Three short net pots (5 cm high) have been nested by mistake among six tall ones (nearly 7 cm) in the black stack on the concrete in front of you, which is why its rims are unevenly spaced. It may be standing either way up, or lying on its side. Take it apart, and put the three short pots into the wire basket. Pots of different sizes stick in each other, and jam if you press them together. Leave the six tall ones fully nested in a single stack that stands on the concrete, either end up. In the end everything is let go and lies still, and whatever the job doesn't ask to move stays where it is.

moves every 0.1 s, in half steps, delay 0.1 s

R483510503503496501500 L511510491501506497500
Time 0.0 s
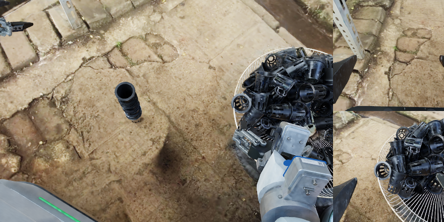C569 R556634296520558579597498477102e515592150 L407637372556560558572499431102e310591258

R467518507507490500500 L521520480503510493500
R429544511514480503500e508468483 L539550457504522488494e482468504
R404562516520472506500e509474487 L558570438505532482494e484472512
R384580511519466507500 L560590427505536482491
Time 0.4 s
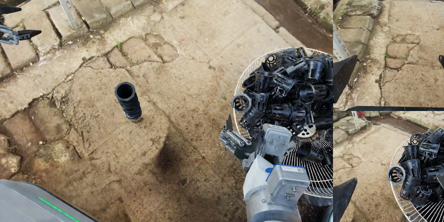C569 R549636299513551585599499485102e515589148 L413639368565553555566497425101e309589258

R384580514520466506500 L564588425506538480494
R384576518523466507495 L565588426506538480492
R385576520523466507495 L564586432506536480494
R388578521522468505489 L566586432505536478492
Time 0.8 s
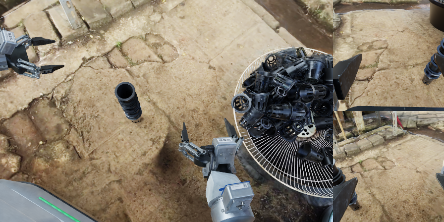C569 R521652303485534593599503515099e514594152 L429657351587536533537495407090e312594263

R387576523524468504492 L568586431505536478494
R389574522524468504486 L567586437506534480492
R393574522522468505490 L565584438508534479494
R412564517517472504487 L555570449505528482493
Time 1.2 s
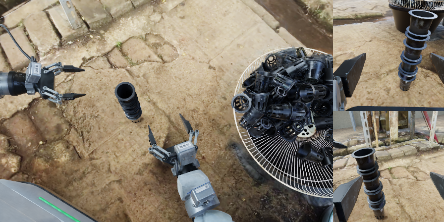C569 R496665307461515591592501539086e510609163 L442672336598519508509497400080e324608269

R430554516514478503492 L546562460504522488500
R457536510510486501493 L532540475502514492500
R474528507504492500500 L521528484500508496500
R490514504e482514513 L510512494e525518494
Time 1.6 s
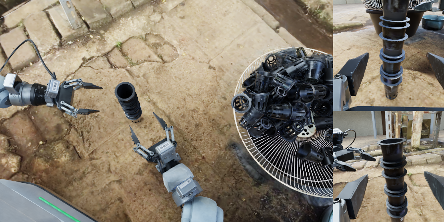C569 R483674309448506585586498552075e507618174 L450683328599511494494501400075e336619274

R495504503e483510503 L506504499e517512489
hold
hold
L502502496
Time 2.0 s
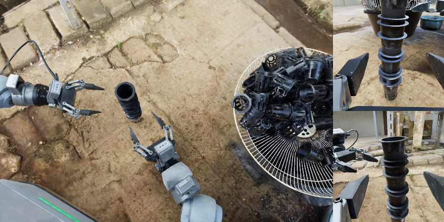C569 R482675310448505585585497553074e505620176 L451683328599510493493501400075e339620274

L502502496
hold
hold
hold
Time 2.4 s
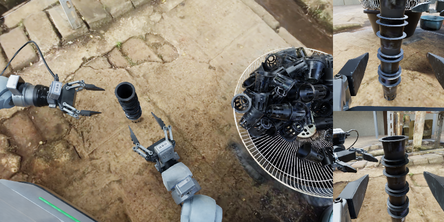C569 R482675310448506585585497553074e505620176 L451683328599510493493500400075e339620273

hold
R491500515 L518494503501504497500
R482498532502500499500 L534490505500508496500
R467494563506500499500 L566480508500512493500
R456496584508500497500 L588480509499514491500
R460496572e465532553 L579486502500508493500e563528515
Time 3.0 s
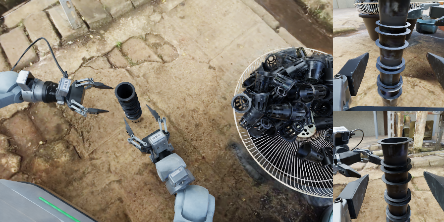C569 R477675318447504585585495553074e502623181 L460681328599506486486500401075e345623277

R474500552e474522538 L556498498e545520496
R487502532 L529502498
R493500523 L521498503
R496500509500500500471 L509498504500500500462
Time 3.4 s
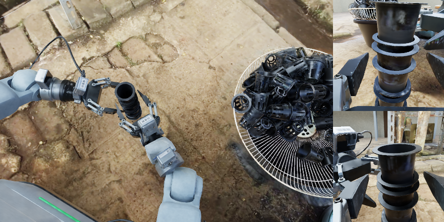C569 R472675327448503585585494553074e498627188 L470681328599504484484500401075e354627278

R500500504500500500471 L504500500500500500462
R501500502500500500480 L500500500500500500473
R501500502500500500491 L501498502500500500491e506504494
R501500502500500500491 L501498502500500500492e506504494
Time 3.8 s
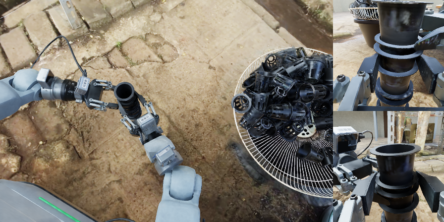C569 R471675328448503585585495553055e497628189 L471681328599505484484501401046e354627279

R501500502500500500491 L501498502500500500492
R501494502
R500488500
R500472500
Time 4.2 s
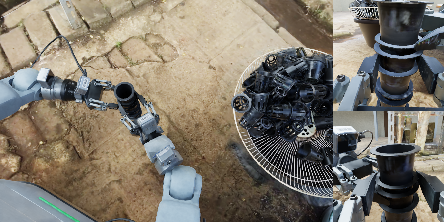C569 R471675328447504585585495553055e498628189 L471681328599505484484500401046e355628278

R499458498
R501446497499502503490 L500498500502500499529
R501442497498502504490 L500498500502500499529e508504490
R499452498 L500498500500500500521e509504487
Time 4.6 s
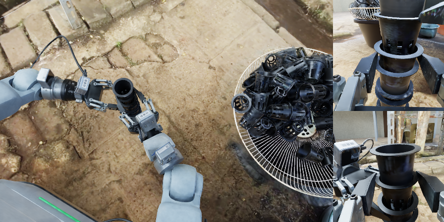C569 R471667328448505585585496553055e499626185 L471681328599505484484501401060e355628278

R500466500501500502490 L498498501499498498506
R500484500 L480498503
R502494499 L467498504
L434488511
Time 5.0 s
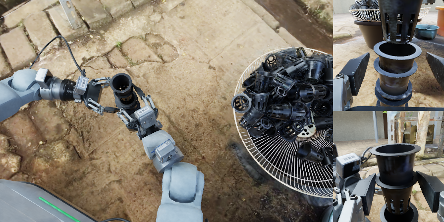C569 R471662328448504585585497553055e499625183 L470680328599503484484501401073e355628276

L403476518
L433434514
L479396504
L503380498
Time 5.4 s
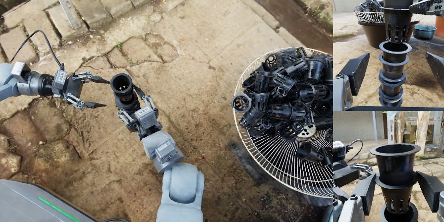C569 R471662328448504585585497552055e499625183 L458672330599505485485499401073e345624274

L501394497
L500430496
L499454498
L496480500
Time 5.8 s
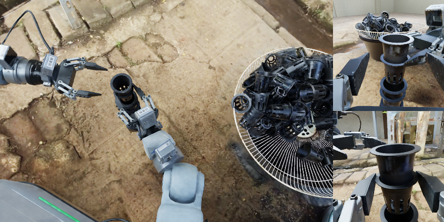C569 R471662328448504585585497552055e499625183 L459654329599504485485500401073e337620271

L495494503
L495502503
L495502503
L495502503
L495500503
L497500502
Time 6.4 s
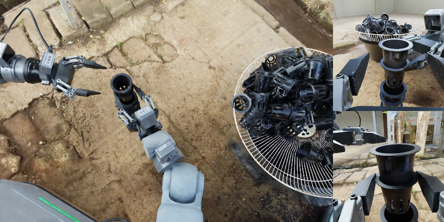C569 R471662328448504585585497552055e499625183 L459652329599504485485501401073e336619271

hold
hold
L511500498
L523502495503500501500
L541500491
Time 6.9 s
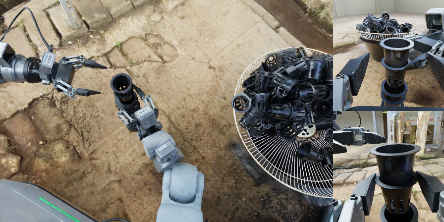C569 R471662328448504585585497552055e499625183 L459653330599505485485501401073e337619272

L556498488
L552496489
L542496492
L530498495
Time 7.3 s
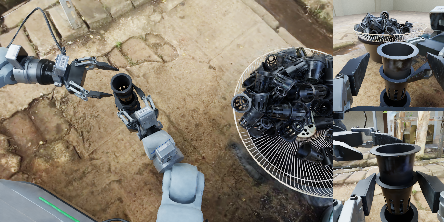C569 R471662328448504585585497552055e499625183 L468653328599505485485502401073e340621272

L525498494
L514500496502500499475
L507498496502500499475
L505498497499500498483
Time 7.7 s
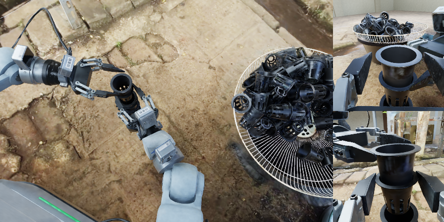C569 R471662328448504585585497552055e499625183 L470653328599505485484503401062e342622273

L505498497499500498493
L503498498499500498492
L503498498499500498492
L505492497
L505488497
L503474498
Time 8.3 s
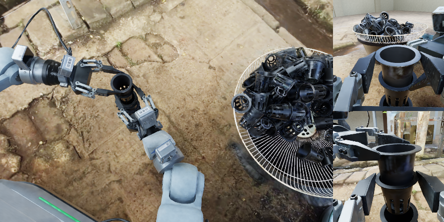C569 R471662328448504585585497552055e499625183 L471653328599505485484503401057e342622273

L503462498
L502450499
L500444500
L500454500
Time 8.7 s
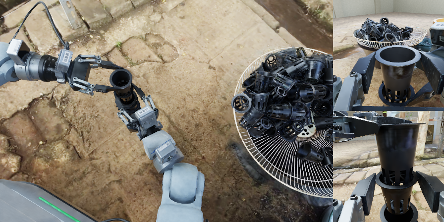C569 R471662328448504585585497552055e499625183 L471647327599505485485502401057e341622272

L500468500
L500486500
L498494501
hold
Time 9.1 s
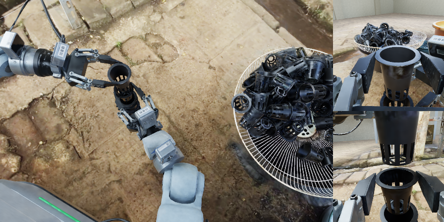C569 R471662328448504585585497552055e499625182 L471640327599504485484503401057e339621272

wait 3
R511500484
R519500467
R547502433
R568498405498502501490
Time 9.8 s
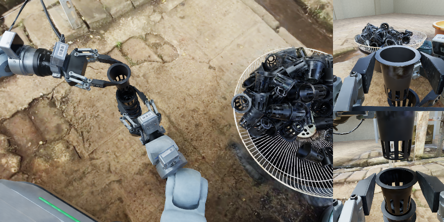C569 R474661323448504585585498553055e501622178 L471640327599504485484503401057e339620272

R602494417488516496490
R619482437479526492490
R628464455476532492490 L500508500500498500490
R630464463476534492490 L500516500500494500490
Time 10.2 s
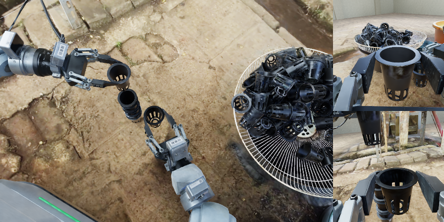C569 R496660308460515590592501540054e506610163 L471640327599504485485503401057e339621272

R629462464476536492490 L502536499502484499490
R630464463475536490490 L503548498502478499490
R629464464475532490490 L504556491499476498490
R631468465476530492490 L503556493499476498490
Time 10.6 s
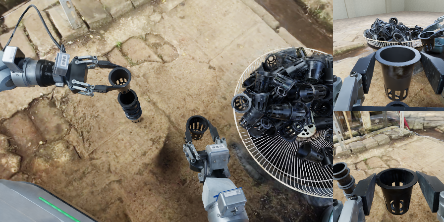C569 R520655301483533593598501517054e508598151 L471646328600505494494505400057e339621266

R632480462478526495490 L505552492497480499490
R632492458480520498490 L504546495499484498490
R639502455481518500490 L505536497498492497490
R643508453481518500490 L507532496
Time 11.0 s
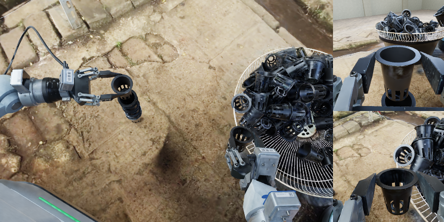C569 R546651293501548587600500499054e512591148 L471656328599504509509506401057e342622256

R643506453481518500490 L506526499
R644502455481518500490 L508524497
R646504454481518500490 L508526497
R646504454479518501490e565462525 L510524496
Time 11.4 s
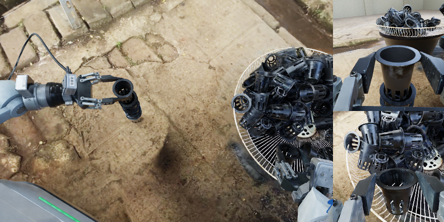C569 R578653283511562578599500486054e522586151 L470662328599504510510505401057e344623256

R629520461484516501490e566462530 L508524495
R616536470486514500490 L507526496
R568566481489508502490 L508526497
R536572497 L510524496
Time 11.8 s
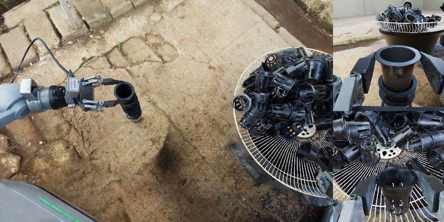C569 R599657277518570569597499477054e533581156 L470667328599504510510505401057e345624257

R513570501 L508520495
R511556503 L508516495
R509534504 L510510496
R507520503 L510504494
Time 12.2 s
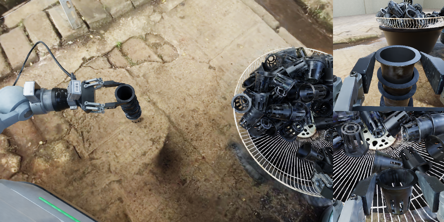C569 R604670277518571568597498476054e536585162 L470671328599504510510505401057e347625258

R506508501502502499516 L508502495500500500518
R503504501502500499516 L508502495500500500518
R503502501500500500512 L508500495499500498514
L508498495
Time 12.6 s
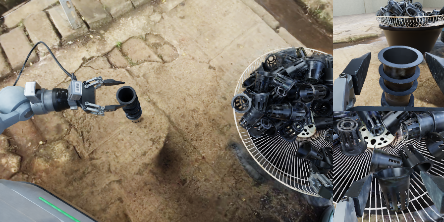C569 R604673277519571568597498475067e535587163 L470672328599505510510505401071e347625258

L508498495
L510498494
L510498494
L508498495
L508498495
L508498495
L508498495
L508498495
L507500496
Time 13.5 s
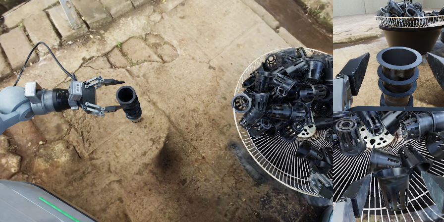C569 R605673277519571568597498475068e536587163 L471672328599505510510505401073e348625258

L503500498
hold
hold
R497480495 L494500499
R495462489 L487500499
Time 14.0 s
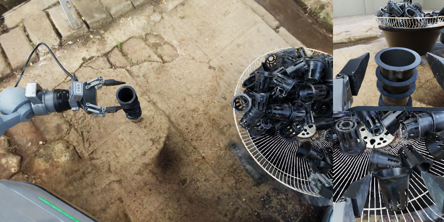C569 R605672277519571568597498475068e535586162 L471671328599504510510505401073e348625258

R482418483 L470506497
R469386477502498499500 L457514499500502500500
R424406507510490496500 L460536504499508503500
R382442534517484497500 L470554509499512506500
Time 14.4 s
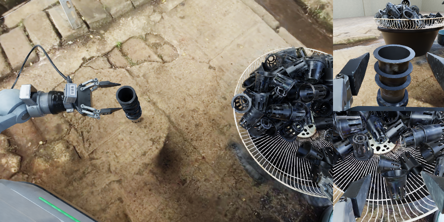C569 R600656273518570569597498476068e532579155 L467673326600503508508504400073e347625258

R356480545521482499500 L482558513499514506500
R360488555522482498500e456512475 L486560511498514504500
R355498555521482499500e465512482 L487562513498514504500e540516548
R354500554519482500500 L488564515499514506500e546516547
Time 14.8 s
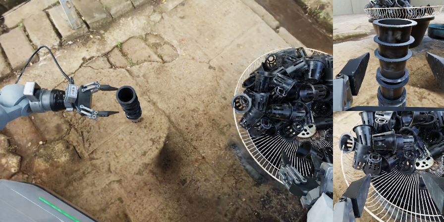C569 R574651283511559580599498487068e522582148 L464683327600504497497503400073e351627268

R351498553519482500500 L495558515497510502500
R355496555521482499500 L496556512497510502500
R357506554524480501505 L496550509497510502500
R361522549523478502505 L498540508498508501500
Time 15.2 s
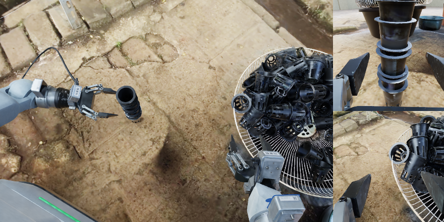C569 R545652293501547588600498501069e516587148 L462694329599506488488502401073e359629277

R372556537522474505500 L499528506
R383578531524470508500 L499518503498502501500
R393598525521472511500 L500508500
R394600524520472509500
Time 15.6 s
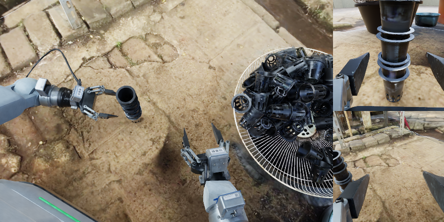C569 R521660300483532593598499519073e513597153 L462699330599506485485501401073e364630283

R394600524521470508500
R397600524521470508500
R402598528519472507500
R403596533519474507500
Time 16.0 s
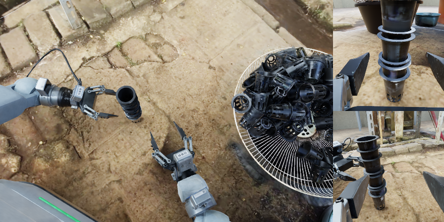C569 R495680306457512590590499543073e507616172 L462699330599506485485501401073e365630284

R424566545512484504500e456560603
R446542557502494503500e456540577
R473512548
R486502535 Le493496507
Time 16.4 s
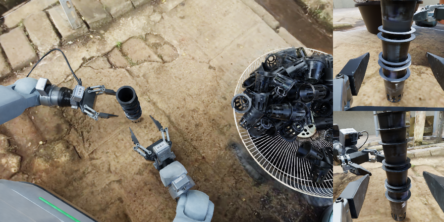C569 R480692314447504585585498553073e500627190 L462699330599506485485501401073e365630284

R495504515 Le493496507
R496500505 L494504501
L486504508
L486504508
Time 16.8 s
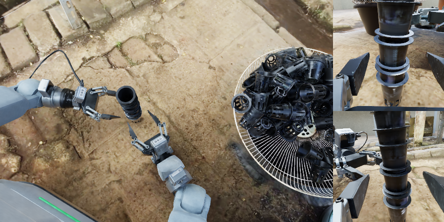C569 R478692318447504585585498553073e498629193 L464698329599505484484500401073e365630284

L486504508
L488504507
L488504507
L488504507
L488504507
L488504507
L488504507
L492502505
L495500503
hold
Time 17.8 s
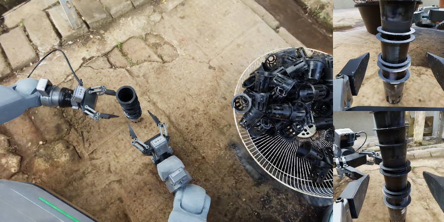C569 R478692318448504585585498553073e498629193 L462699330599506485485501401073e364629284

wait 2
R493500511502500496500 L504502500499500503500
R488500522504500495500 L513504499500500504500
R479498539 L527502495
R477500545502500496500 L538502493
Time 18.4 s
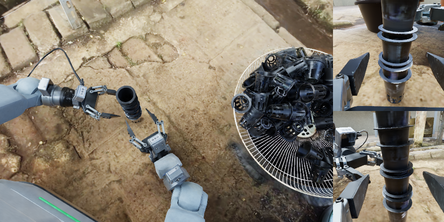C569 R476692321448503585585496552073e497629195 L464700330599508485485501401073e364629284

R476500541 L541500491
R484500534 L542498488
R490502522 L530500491
R493502516 L525500491
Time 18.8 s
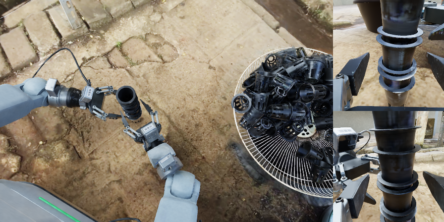C569 R472692328448503585585494552073e495631200 L469700330598508485485501401073e367630285

R497502507498500501472 L517498494497502499464
R499502503498500501472 L512498493497502499464
R503500501500500500481 L510498494499500498474
R501500502500500500491 L510498496499498498492
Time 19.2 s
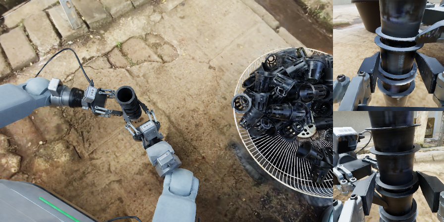C569 R471693329448504585585494552055e495631201 L470700329598509484484501401045e368630285

R501500502500500500491 L508498497499500498494
R501498502500500500491 L508498497499500498494
R501492502 L510498496499500498494
R501488502 L510498496499498498504
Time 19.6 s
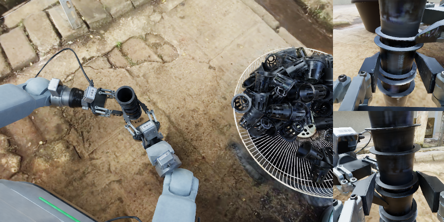C569 R471692329448504585585494552055e495631200 L470700329598509484484501401044e368630285

R502474499e517494482 L510498496
R502462499e519490474 L508498495
R497450499499498503490 L508498495500500500530
R498442501499498506490 L508498495500500500530
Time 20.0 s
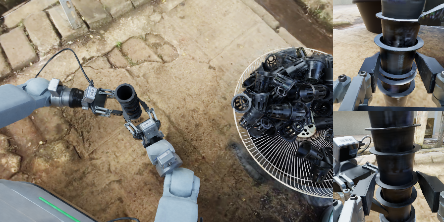C569 R472689329448504585585494552055e497630197 L470700330598509485484501401044e368630285

R498456501 L507496496499502498522
R501470502501500502490 L505496497499500498507
R501486502 L489496502
R503496501 L471494502
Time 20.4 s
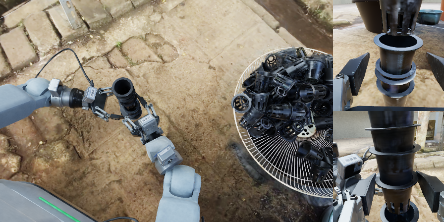C569 R471680329447504585585497553055e498629193 L471700329598509484484500401073e367630284

L435480510
L407468518
L439426512502500499500
L486388504501502494500
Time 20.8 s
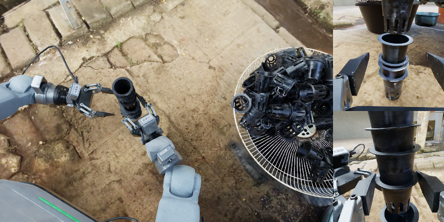C569 R471680329447504585585497553055e498629192 L458695331599508485485499401074e358628282

L512376497502502492500
L509390499504502495500
L502426496
L503450501e486494485
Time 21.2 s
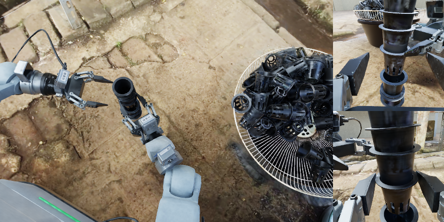C569 R471680329447503585585497553055e498629192 L458674331599506484484500401074e346624276

L500478500e498500489
L500490500
L503498498
hold
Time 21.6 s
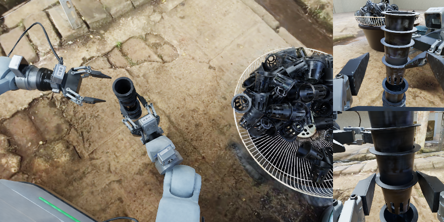C569 R471680329447503585585497553055e498629192 L458670331599506484484501401074e344623275

hold
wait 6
L511500495503500498500
L524500492507500496500
L541500491505500497500
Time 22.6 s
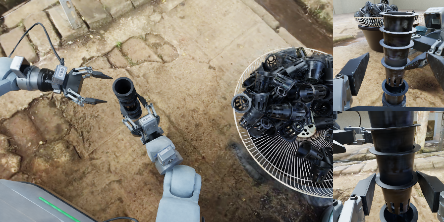C569 R471680329447504585585497553055e498629192 L460670331599505484484503401074e345624275

L552502489503500498500
L547500489
L538500493
L524502497
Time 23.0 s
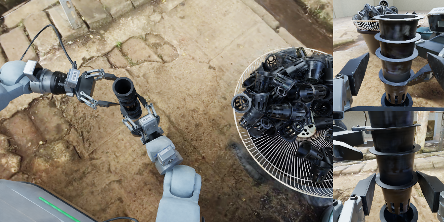C569 R471680329447504585585497553055e498629192 L469670329599504484484506401074e350626274

L517500497e516508492
L508500497500500500475e512506490
L501498502499498498475
L496500500500500500482
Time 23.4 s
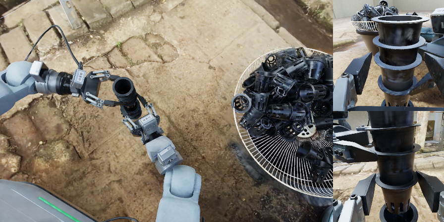C569 R471680329447504585585497553055e498629192 L472670329599504484484506401062e353628274

L497502499500500500492
L497502499500500500492
L499502498500500500492
L499496498
L497490499
L497476499
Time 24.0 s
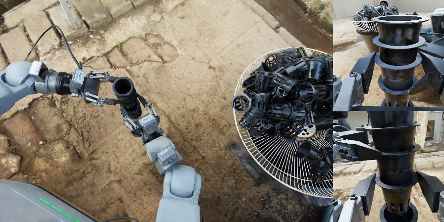C569 R471680329447504585585497553055e498629192 L472670329599503484484506401057e353628273

L497466499
L496452500
L492446503
L493456504
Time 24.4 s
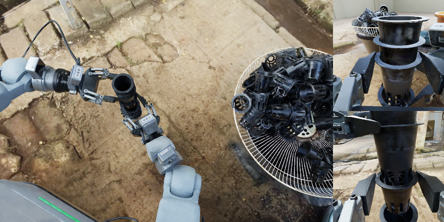C569 R471680329447504585585497553055e498629192 L472663328599503484484505401057e351627272

L495470503
L494486501
L492494503
L492500503
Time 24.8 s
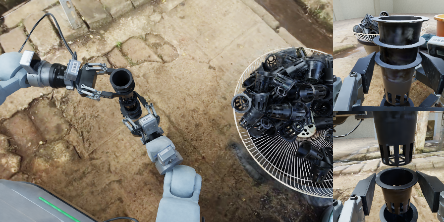C569 R471680329447504585585497553055e498629192 L472657328599503484484505401057e349626271

L492500503
L492500503
L497500502
hold
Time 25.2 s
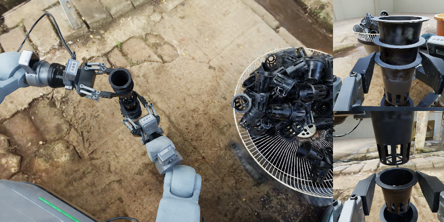C569 R471680329447504585585497553055e498628192 L472657328599503484484506401057e348626271

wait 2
R511500484
R521500466
R547498428497502499490
R566494402
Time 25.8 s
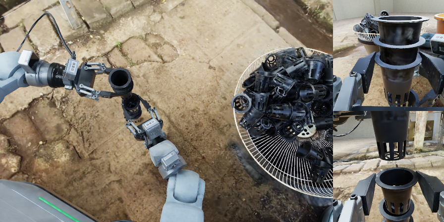C569 R474680326448504585585497552055e499628190 L472657328599503484484506401057e348625271

R594474413488514496490
R610452438480524494490e513438393
R613424455481528493490e509432398 L500508500500496500490
R619420463480532491490 L500518500500492500490
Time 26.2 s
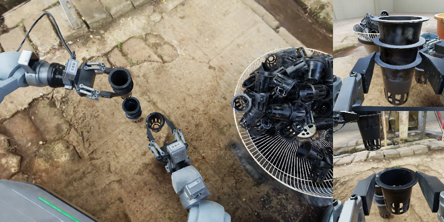C569 R496674309460515590591501541055e505616169 L471658329599503485485506401057e348626271

R614420464478532490490 L502538496497484499490
R613418465478530490490 L507552496496476498490
R613420465479530492490 L508564490496472498490
R614424464479532492490 L505564492496472498490
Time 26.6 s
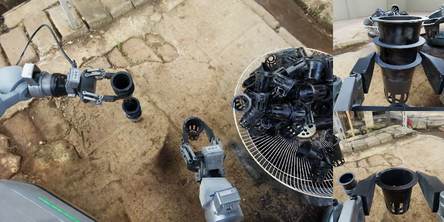C569 R522660301484533593599501517055e508601154 L472665329600503498498506400057e349626265

R619448461476530496490 L505554492496482498490
R628470460476530499490 L504544495497490499490
R636490457474532500490 L504534500
R635498456475530502490 L508528497
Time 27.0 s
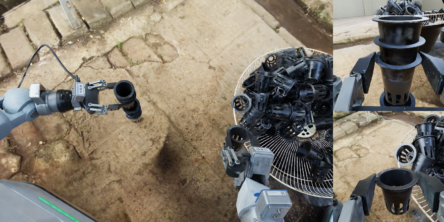C569 R548652293506551586600500493055e511592148 L471675329599503510510505401057e353628258

R638502456476530503490 L508528497e507504515
R646502458475532502490 L508528495e506504517
R631516465478528502490e564478523 L503532493
R615530473482524502490e572468528 L497534499
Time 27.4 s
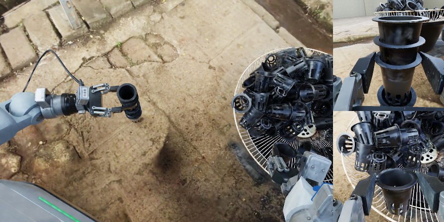C569 R576654284522566572596500471055e517591151 L473681329599502510510505401057e355629260

R569562483487514501490 L502532499
R529578498494504501490 L505528497
R509572504e527498521 L508522495
R509558504e528492518 L509518492
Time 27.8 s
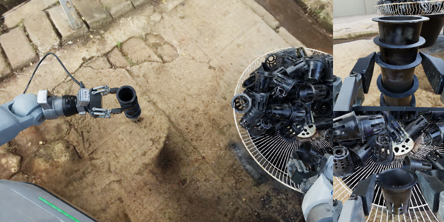C569 R588665282527571565593498463055e526589156 L471686330599503510510505401057e357629263

R508538502 L509512492
R504524500 L509508492
R504508502500500500516 L508506490497500499518e498500504
R501504502500500500516 L508506490497500499518e496498505
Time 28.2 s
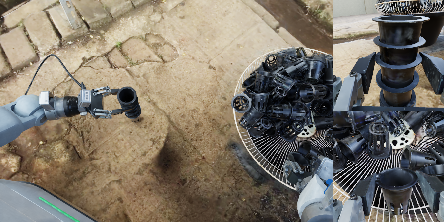C569 R590672283527571565593498463056e530588158 L472688330599502511511505401058e358630264

R498502501502500499512e512486500 L502506492498502501514
Re512484500
R500504496
R501504497
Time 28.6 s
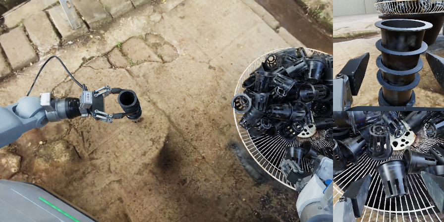C569 R589672283528570566593498463068e531587158 L472688329599503510510504401073e358630265

hold
hold
R499484494 L494500499
R495466489 L487500499
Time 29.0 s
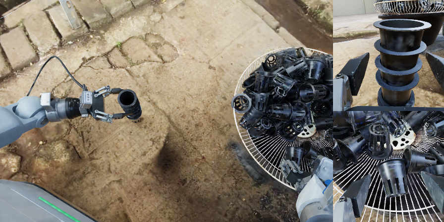C569 R589671283528571565593498463068e531586158 L472688329599503510510504401074e357630265

R485422483 L472506496
R475392478e492428453 L459508495501502502500
R432406505511486498500e484440456 L462528500500510507500
R389440527518474496500 L473544505497514511500
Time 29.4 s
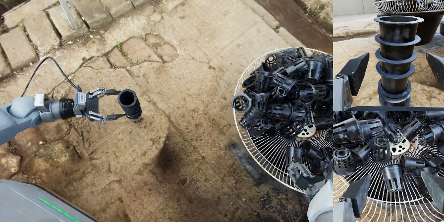C569 R586656280527569567593499463068e529578151 L467690328600504508508504400074e355629266

R365478537521470496500 L486548511497516511500
R364492547524470497500 L490550506497518511500
R361502549523468500500 L492552510497516511500
R363506548522468498500 L490552511497516511500
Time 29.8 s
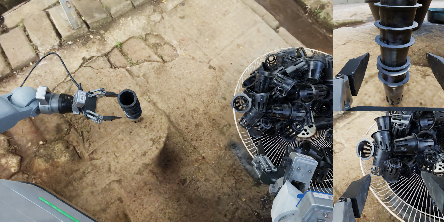C569 R561650288514556581599499483068e524576147 L464699329599511495495502400074e358629276

R368510550524470497505 L493544507499514510500
R367520548523470500505 L497534507498510508500e535504530
R380554538521470503500 L500524500499508506500e529504517
R393580529519472504500 L508512502
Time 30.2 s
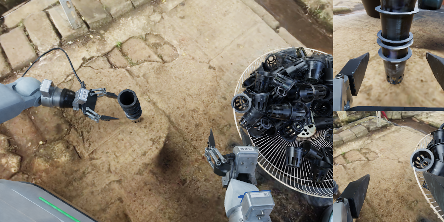C569 R534653297495541591600498506072e523583150 L461707331597519485485501401074e363629284

R406602523516474507500 L511504498
R409604524514474508500 L510500494
R412604522515474505500 L512498493
R412604522515474505500 L512498493
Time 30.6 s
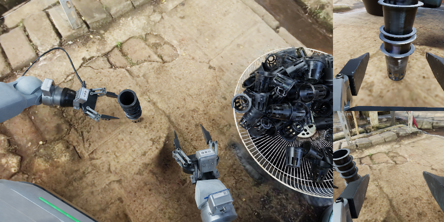C569 R513671302475528593597500526073e518601160 L461709332597519485485501401074e365629286

R412608522515474505500 L512498493
R415606523515474505500 L512498493
R417604526513476506500 L512496493
R418602530512478504500e445574627 L507498496
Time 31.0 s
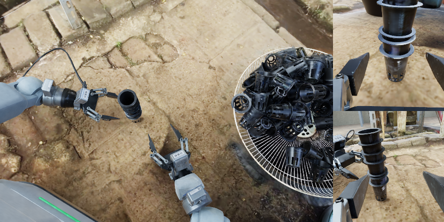C569 R493691307456514589589499545073e510619178 L462709331597519485484501401074e365629285

R433574544506486501500e448556606 L503498498
R454546555501496502500 L503498498
R479514546
R487504532e494508528
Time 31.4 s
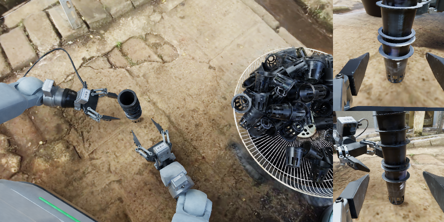C569 R480703316448509585585498553073e501629197 L462709331597519485484501401074e365629285

R497504511
R495502503
hold
hold
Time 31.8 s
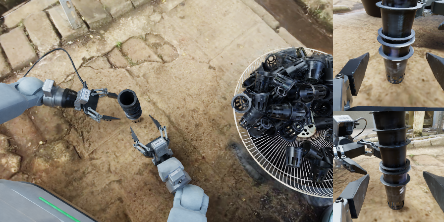C569 R479704318448509585585498552073e500630200 L462708331597519485484501401074e365629285

R499498503
R499498503
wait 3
R490500511500500496500 L509502499
R485500521500500493500 L518504498
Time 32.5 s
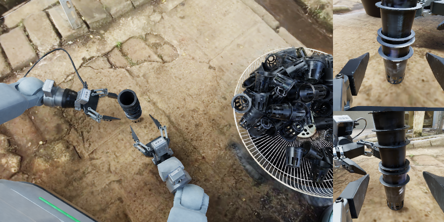C569 R479704319448509585585497552073e500630201 L462708331597519485484501401074e366630285

R475498535 L529506498
R470502542 L535508495
R476502541 L532508494
R483506529 L528506496
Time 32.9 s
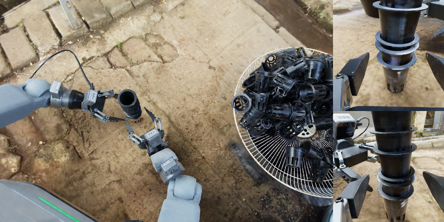C569 R474704326448510585585495552073e498631204 L468709330597518485484501401074e369630286

R490508518 L519506500
R491506513 L513504499
R496504505499500498472 L504504500498500501464
R500502500499500498472 L499502498500500500464
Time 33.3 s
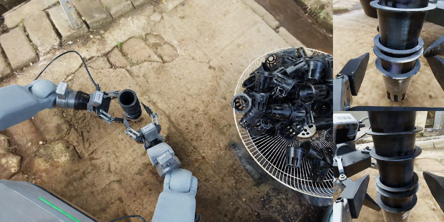C569 R472704330448510585585495552073e497632208 L472710330597518485485501401074e372631286

R501500497499500498481 L497500499500500500474
R501502497499500498491 L497500499500502500491
R501502497500500500491 L497502499500502500493
R501502497500500500491 L498500501500500500493
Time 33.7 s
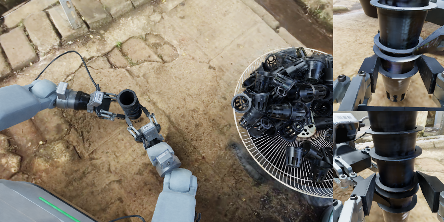C569 R472704330448510585585494552055e497632207 L472710329597518485484501401045e372631286

R502496499 L498500501500500500493
R502490499
R502474499
R502462499e518492465
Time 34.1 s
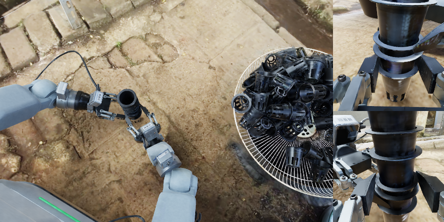C569 R472703330448511585585494553055e497631206 L472710329597518484484501401045e372630287

R502450499500500504490e519490462 L498502501500500500529
R496444498500498507490 L498502501500500500529
R494458499 L497500499500500500522
R499472498 L498500501500500500507
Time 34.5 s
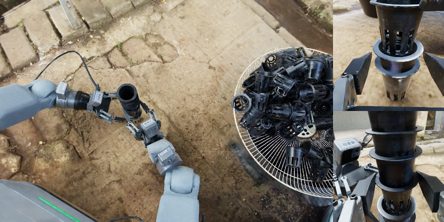C569 R472694330448510585585497553055e500630200 L472710330597518484484501401070e372630287

R502486499 L483496503
R502496499 L467494504
L430482513
L402470521
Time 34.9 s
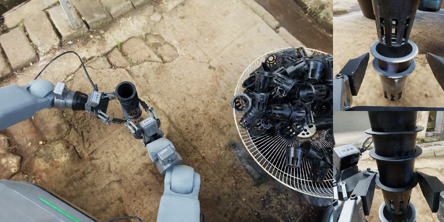C569 R471691330447509584585497553055e501629198 L469709329597517484483500401074e370630285

L432432516500498493500
L477398505499500484500
L502392499501502483500
L499404503501500487500
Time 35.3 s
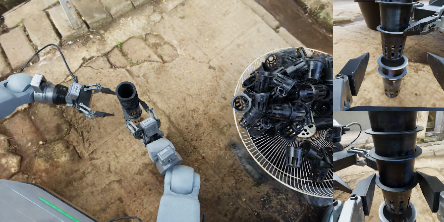C569 R472692330447509585585497553055e501629198 L459694330598510484484499401074e357628280

L497434502500500493500
L496458500502500496500
L493482504
L492496505
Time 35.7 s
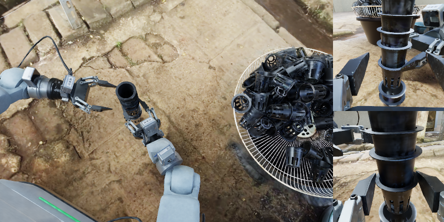C569 R472691330448509585585497553055e500629198 L460682330599504484484500401074e352627277

L493500507
L492500505
L490500506
L490502506
L491502508
L493502507
L493502507
L492502505
L492502505
L493502507
L492502505
L503502505504500502500
L515504502508500505500
L535502499507500503500
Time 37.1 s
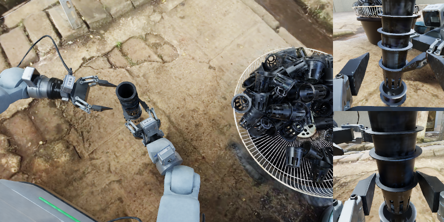C569 R472691330448509585585497553055e500629198 L461682330599506485485502401074e352627277

L548498494506502501500
L549498491
L537498495
L524500497
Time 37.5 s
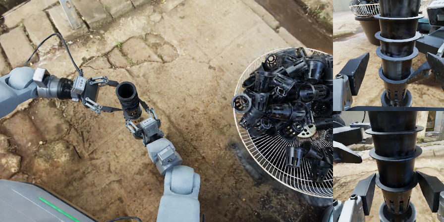C569 R472691330448509585585497553055e500629198 L469682329598507484484505401074e356628277

L515502498e517508489
L506502499e512506490
hold
hold
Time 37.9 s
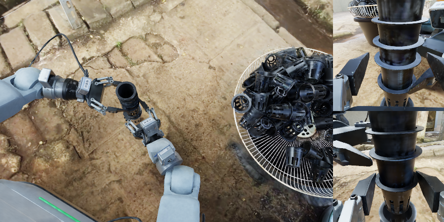C569 R472691330448509585585497553055e500629198 L472682329598507484484505402074e358629276

hold
hold
L500502500498498501475
L503500501498500501475
L503498501500500500482
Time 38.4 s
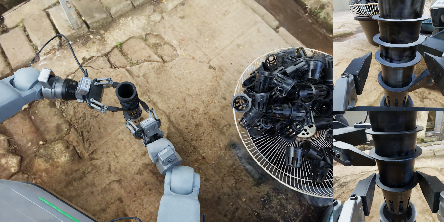C569 R472691330448509585585497553055e500629198 L472683329598508485484504401062e358629276

L503498501502500499492
L503498501502500499492
L503498501500500500492
L503492501
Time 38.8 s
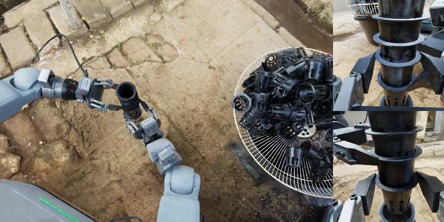C569 R472691330448509585585497553055e500629198 L472683329598508484484505401057e358629275

L503488501
L502474499
L498464501
L495452503
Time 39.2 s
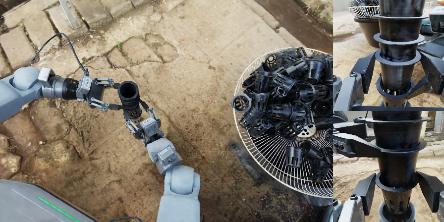C569 R472691330448509585585497553055e500629198 L473680328598508484484504401057e357629274

L494446506
L494454506
L496468505
L494486506
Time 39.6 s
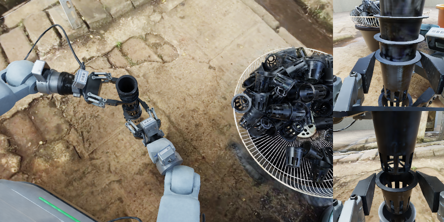C569 R472691330448509585585497553055e500629198 L473671328598507484484504401057e353628273

L493494504
L492500505
L494500506
L494500506
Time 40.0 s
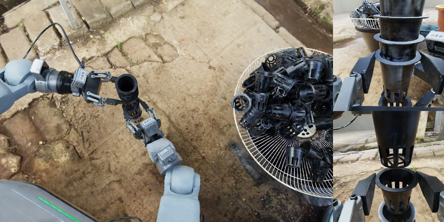C569 R472691330448509585585497553055e500629198 L473670328598507484484504401057e353628272

L494500506
L494500506
L494500506
L496500505
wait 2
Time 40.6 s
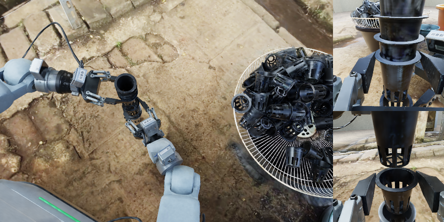C569 R472691330448509585585497553055e500629198 L472670329598508484484504401057e352627272

hold
R511500484
R521500466
R550498429498502501490
R568494405
R593468416491514496490
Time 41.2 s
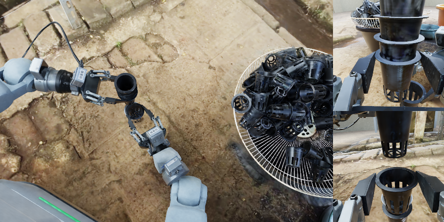C569 R478691320448509585585498553055e503626190 L472670329598508484484504401057e352627273

R604438440485524495490e512444384
R602406460487528494490e510436388 L500508500499496498490
R606402469486530492490 L498518501499492498490
R606400469484528493490 L499538498494482499490
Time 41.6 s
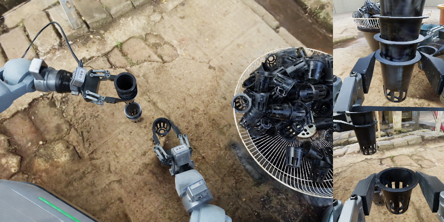C569 R500680307464521591593501537055e508614169 L472670330599508486486505401057e352627272

R601400470484528493490 L504552495492474498490
R601402470483528492490 L505562490491474496490
R601404470484528493490 L503564493491474496490
R609414470481532496490 L504554495494480499490
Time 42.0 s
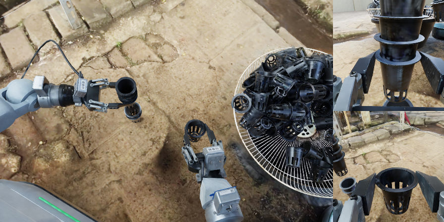C569 R523662301486535592599500515055e512598154 L471680331600506503503502400057e355629264

R616428470476536496490 L505544490496490500490
R614458475474542500490 L506532494e511504510
R613482481474546504490 L507528496e509504518
R611494482474548507490 L506530494
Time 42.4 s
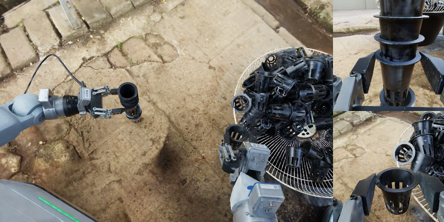C569 R544653295509551586599500490055e513590148 L471688330599506511511500401057e358630262

R616490486474548504490 L499532498
R606506492479542504490e532538548 L502530496
R598522498482538504490e545532557 L507528493
R563556498487522501490 L511526491
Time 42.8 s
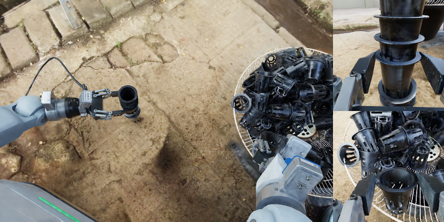C569 R569655291534568564588500453055e516598155 L470694331599506511511500401057e360631266

R530568510497506499490 L511526491
R509572504e536486513 L511522491
R511556503e544474510 L511520491
R510536501 L507516489e505500511
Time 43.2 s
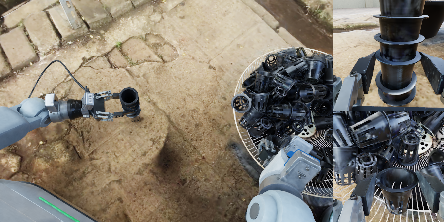C569 R575667292538570560585499448055e521600161 L471698331599505510510501401057e363631268

R504524500 L507512489e499500510
R504508502500500500516e528478504 L503510489498502501518
R503504501500500500516e535470504 L501504497500500500518
R503502498497500499512 L501504497500500500514
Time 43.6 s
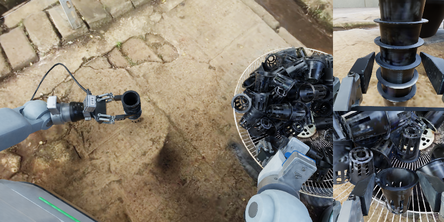C569 R576671293537571560585499448061e526597162 L472700330599506511511499401064e364631269

L500504496
L502502496
L502500496
L502500496
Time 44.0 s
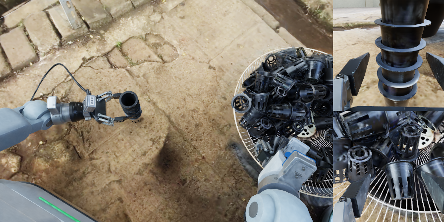C569 R576671292538571559585499448069e528595162 L472700330599506511511499401073e364631269

L502502496
L502502496
L502500496
L501500494
L501502494
L501502494
L502502496
L502502496
R498488497 L491500494
R496478493 L480496491
R492450486e522448479 L453494489
R489430479e529426470 L434490489
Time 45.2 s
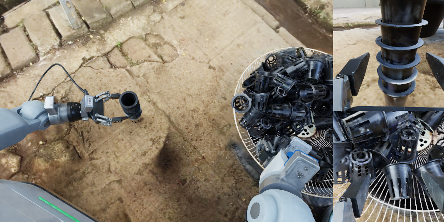C569 R576668291538571559585499447069e529592160 L469700329599505511511499401073e361631269

R487416480 L424490488
R482418478 L425488486
R486430481e509436473 L438490487
R489440486e515434479 L448494488
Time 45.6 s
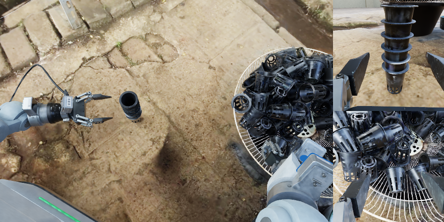C569 R574653287538571559585499447069e531581155 L454697328599506511511499401073e352628266

R494460490 L469494491e495498477
R493476493 L480496494e507502477
R497490495e507476496 L496494498
R499498498e510478501 L506498491
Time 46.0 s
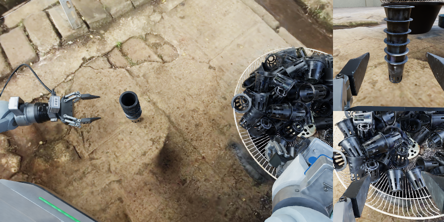C569 R573645285538571559585499448069e533573152 L446697328599506511511500401073e349626263

R499500498 L509500492
L511500491
L511500491
L509500492
L509500492
L509500492
L509500492
L509500492
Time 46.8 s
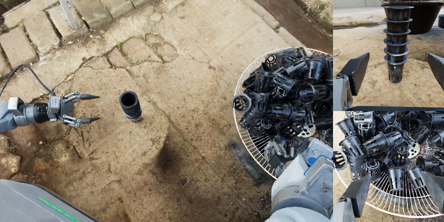C569 R572645285538571559585498448069e534571152 L446696328599506511511500401073e349626262

L506500494
L502500496
hold
hold
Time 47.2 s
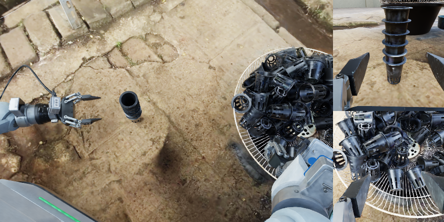C569 R572645285538571559585498448069e534571152 L447696327599506511511499401073e349627262

hold
hold
hold
hold
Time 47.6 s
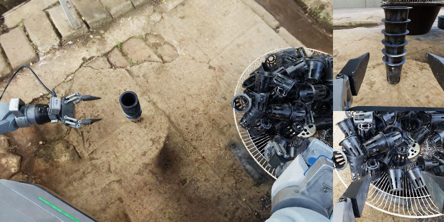C569 R572645285538571559585498448069e534571152 L447696327599506510511499401073e350627262

hold
hold
hold
hold
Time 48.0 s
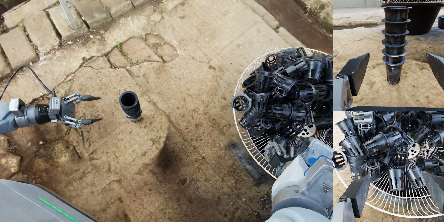C569 R572645285538571559585498448069e534571152 L447696327599506510511499401073e350627262

hold
hold
hold
hold
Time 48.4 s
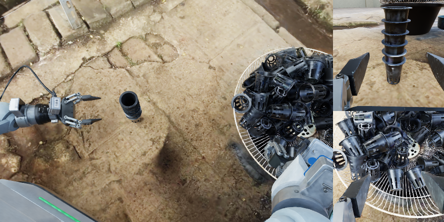C569 R572645285538571559585498448069e534571152 L447696327599506510511499401073e350627262

done
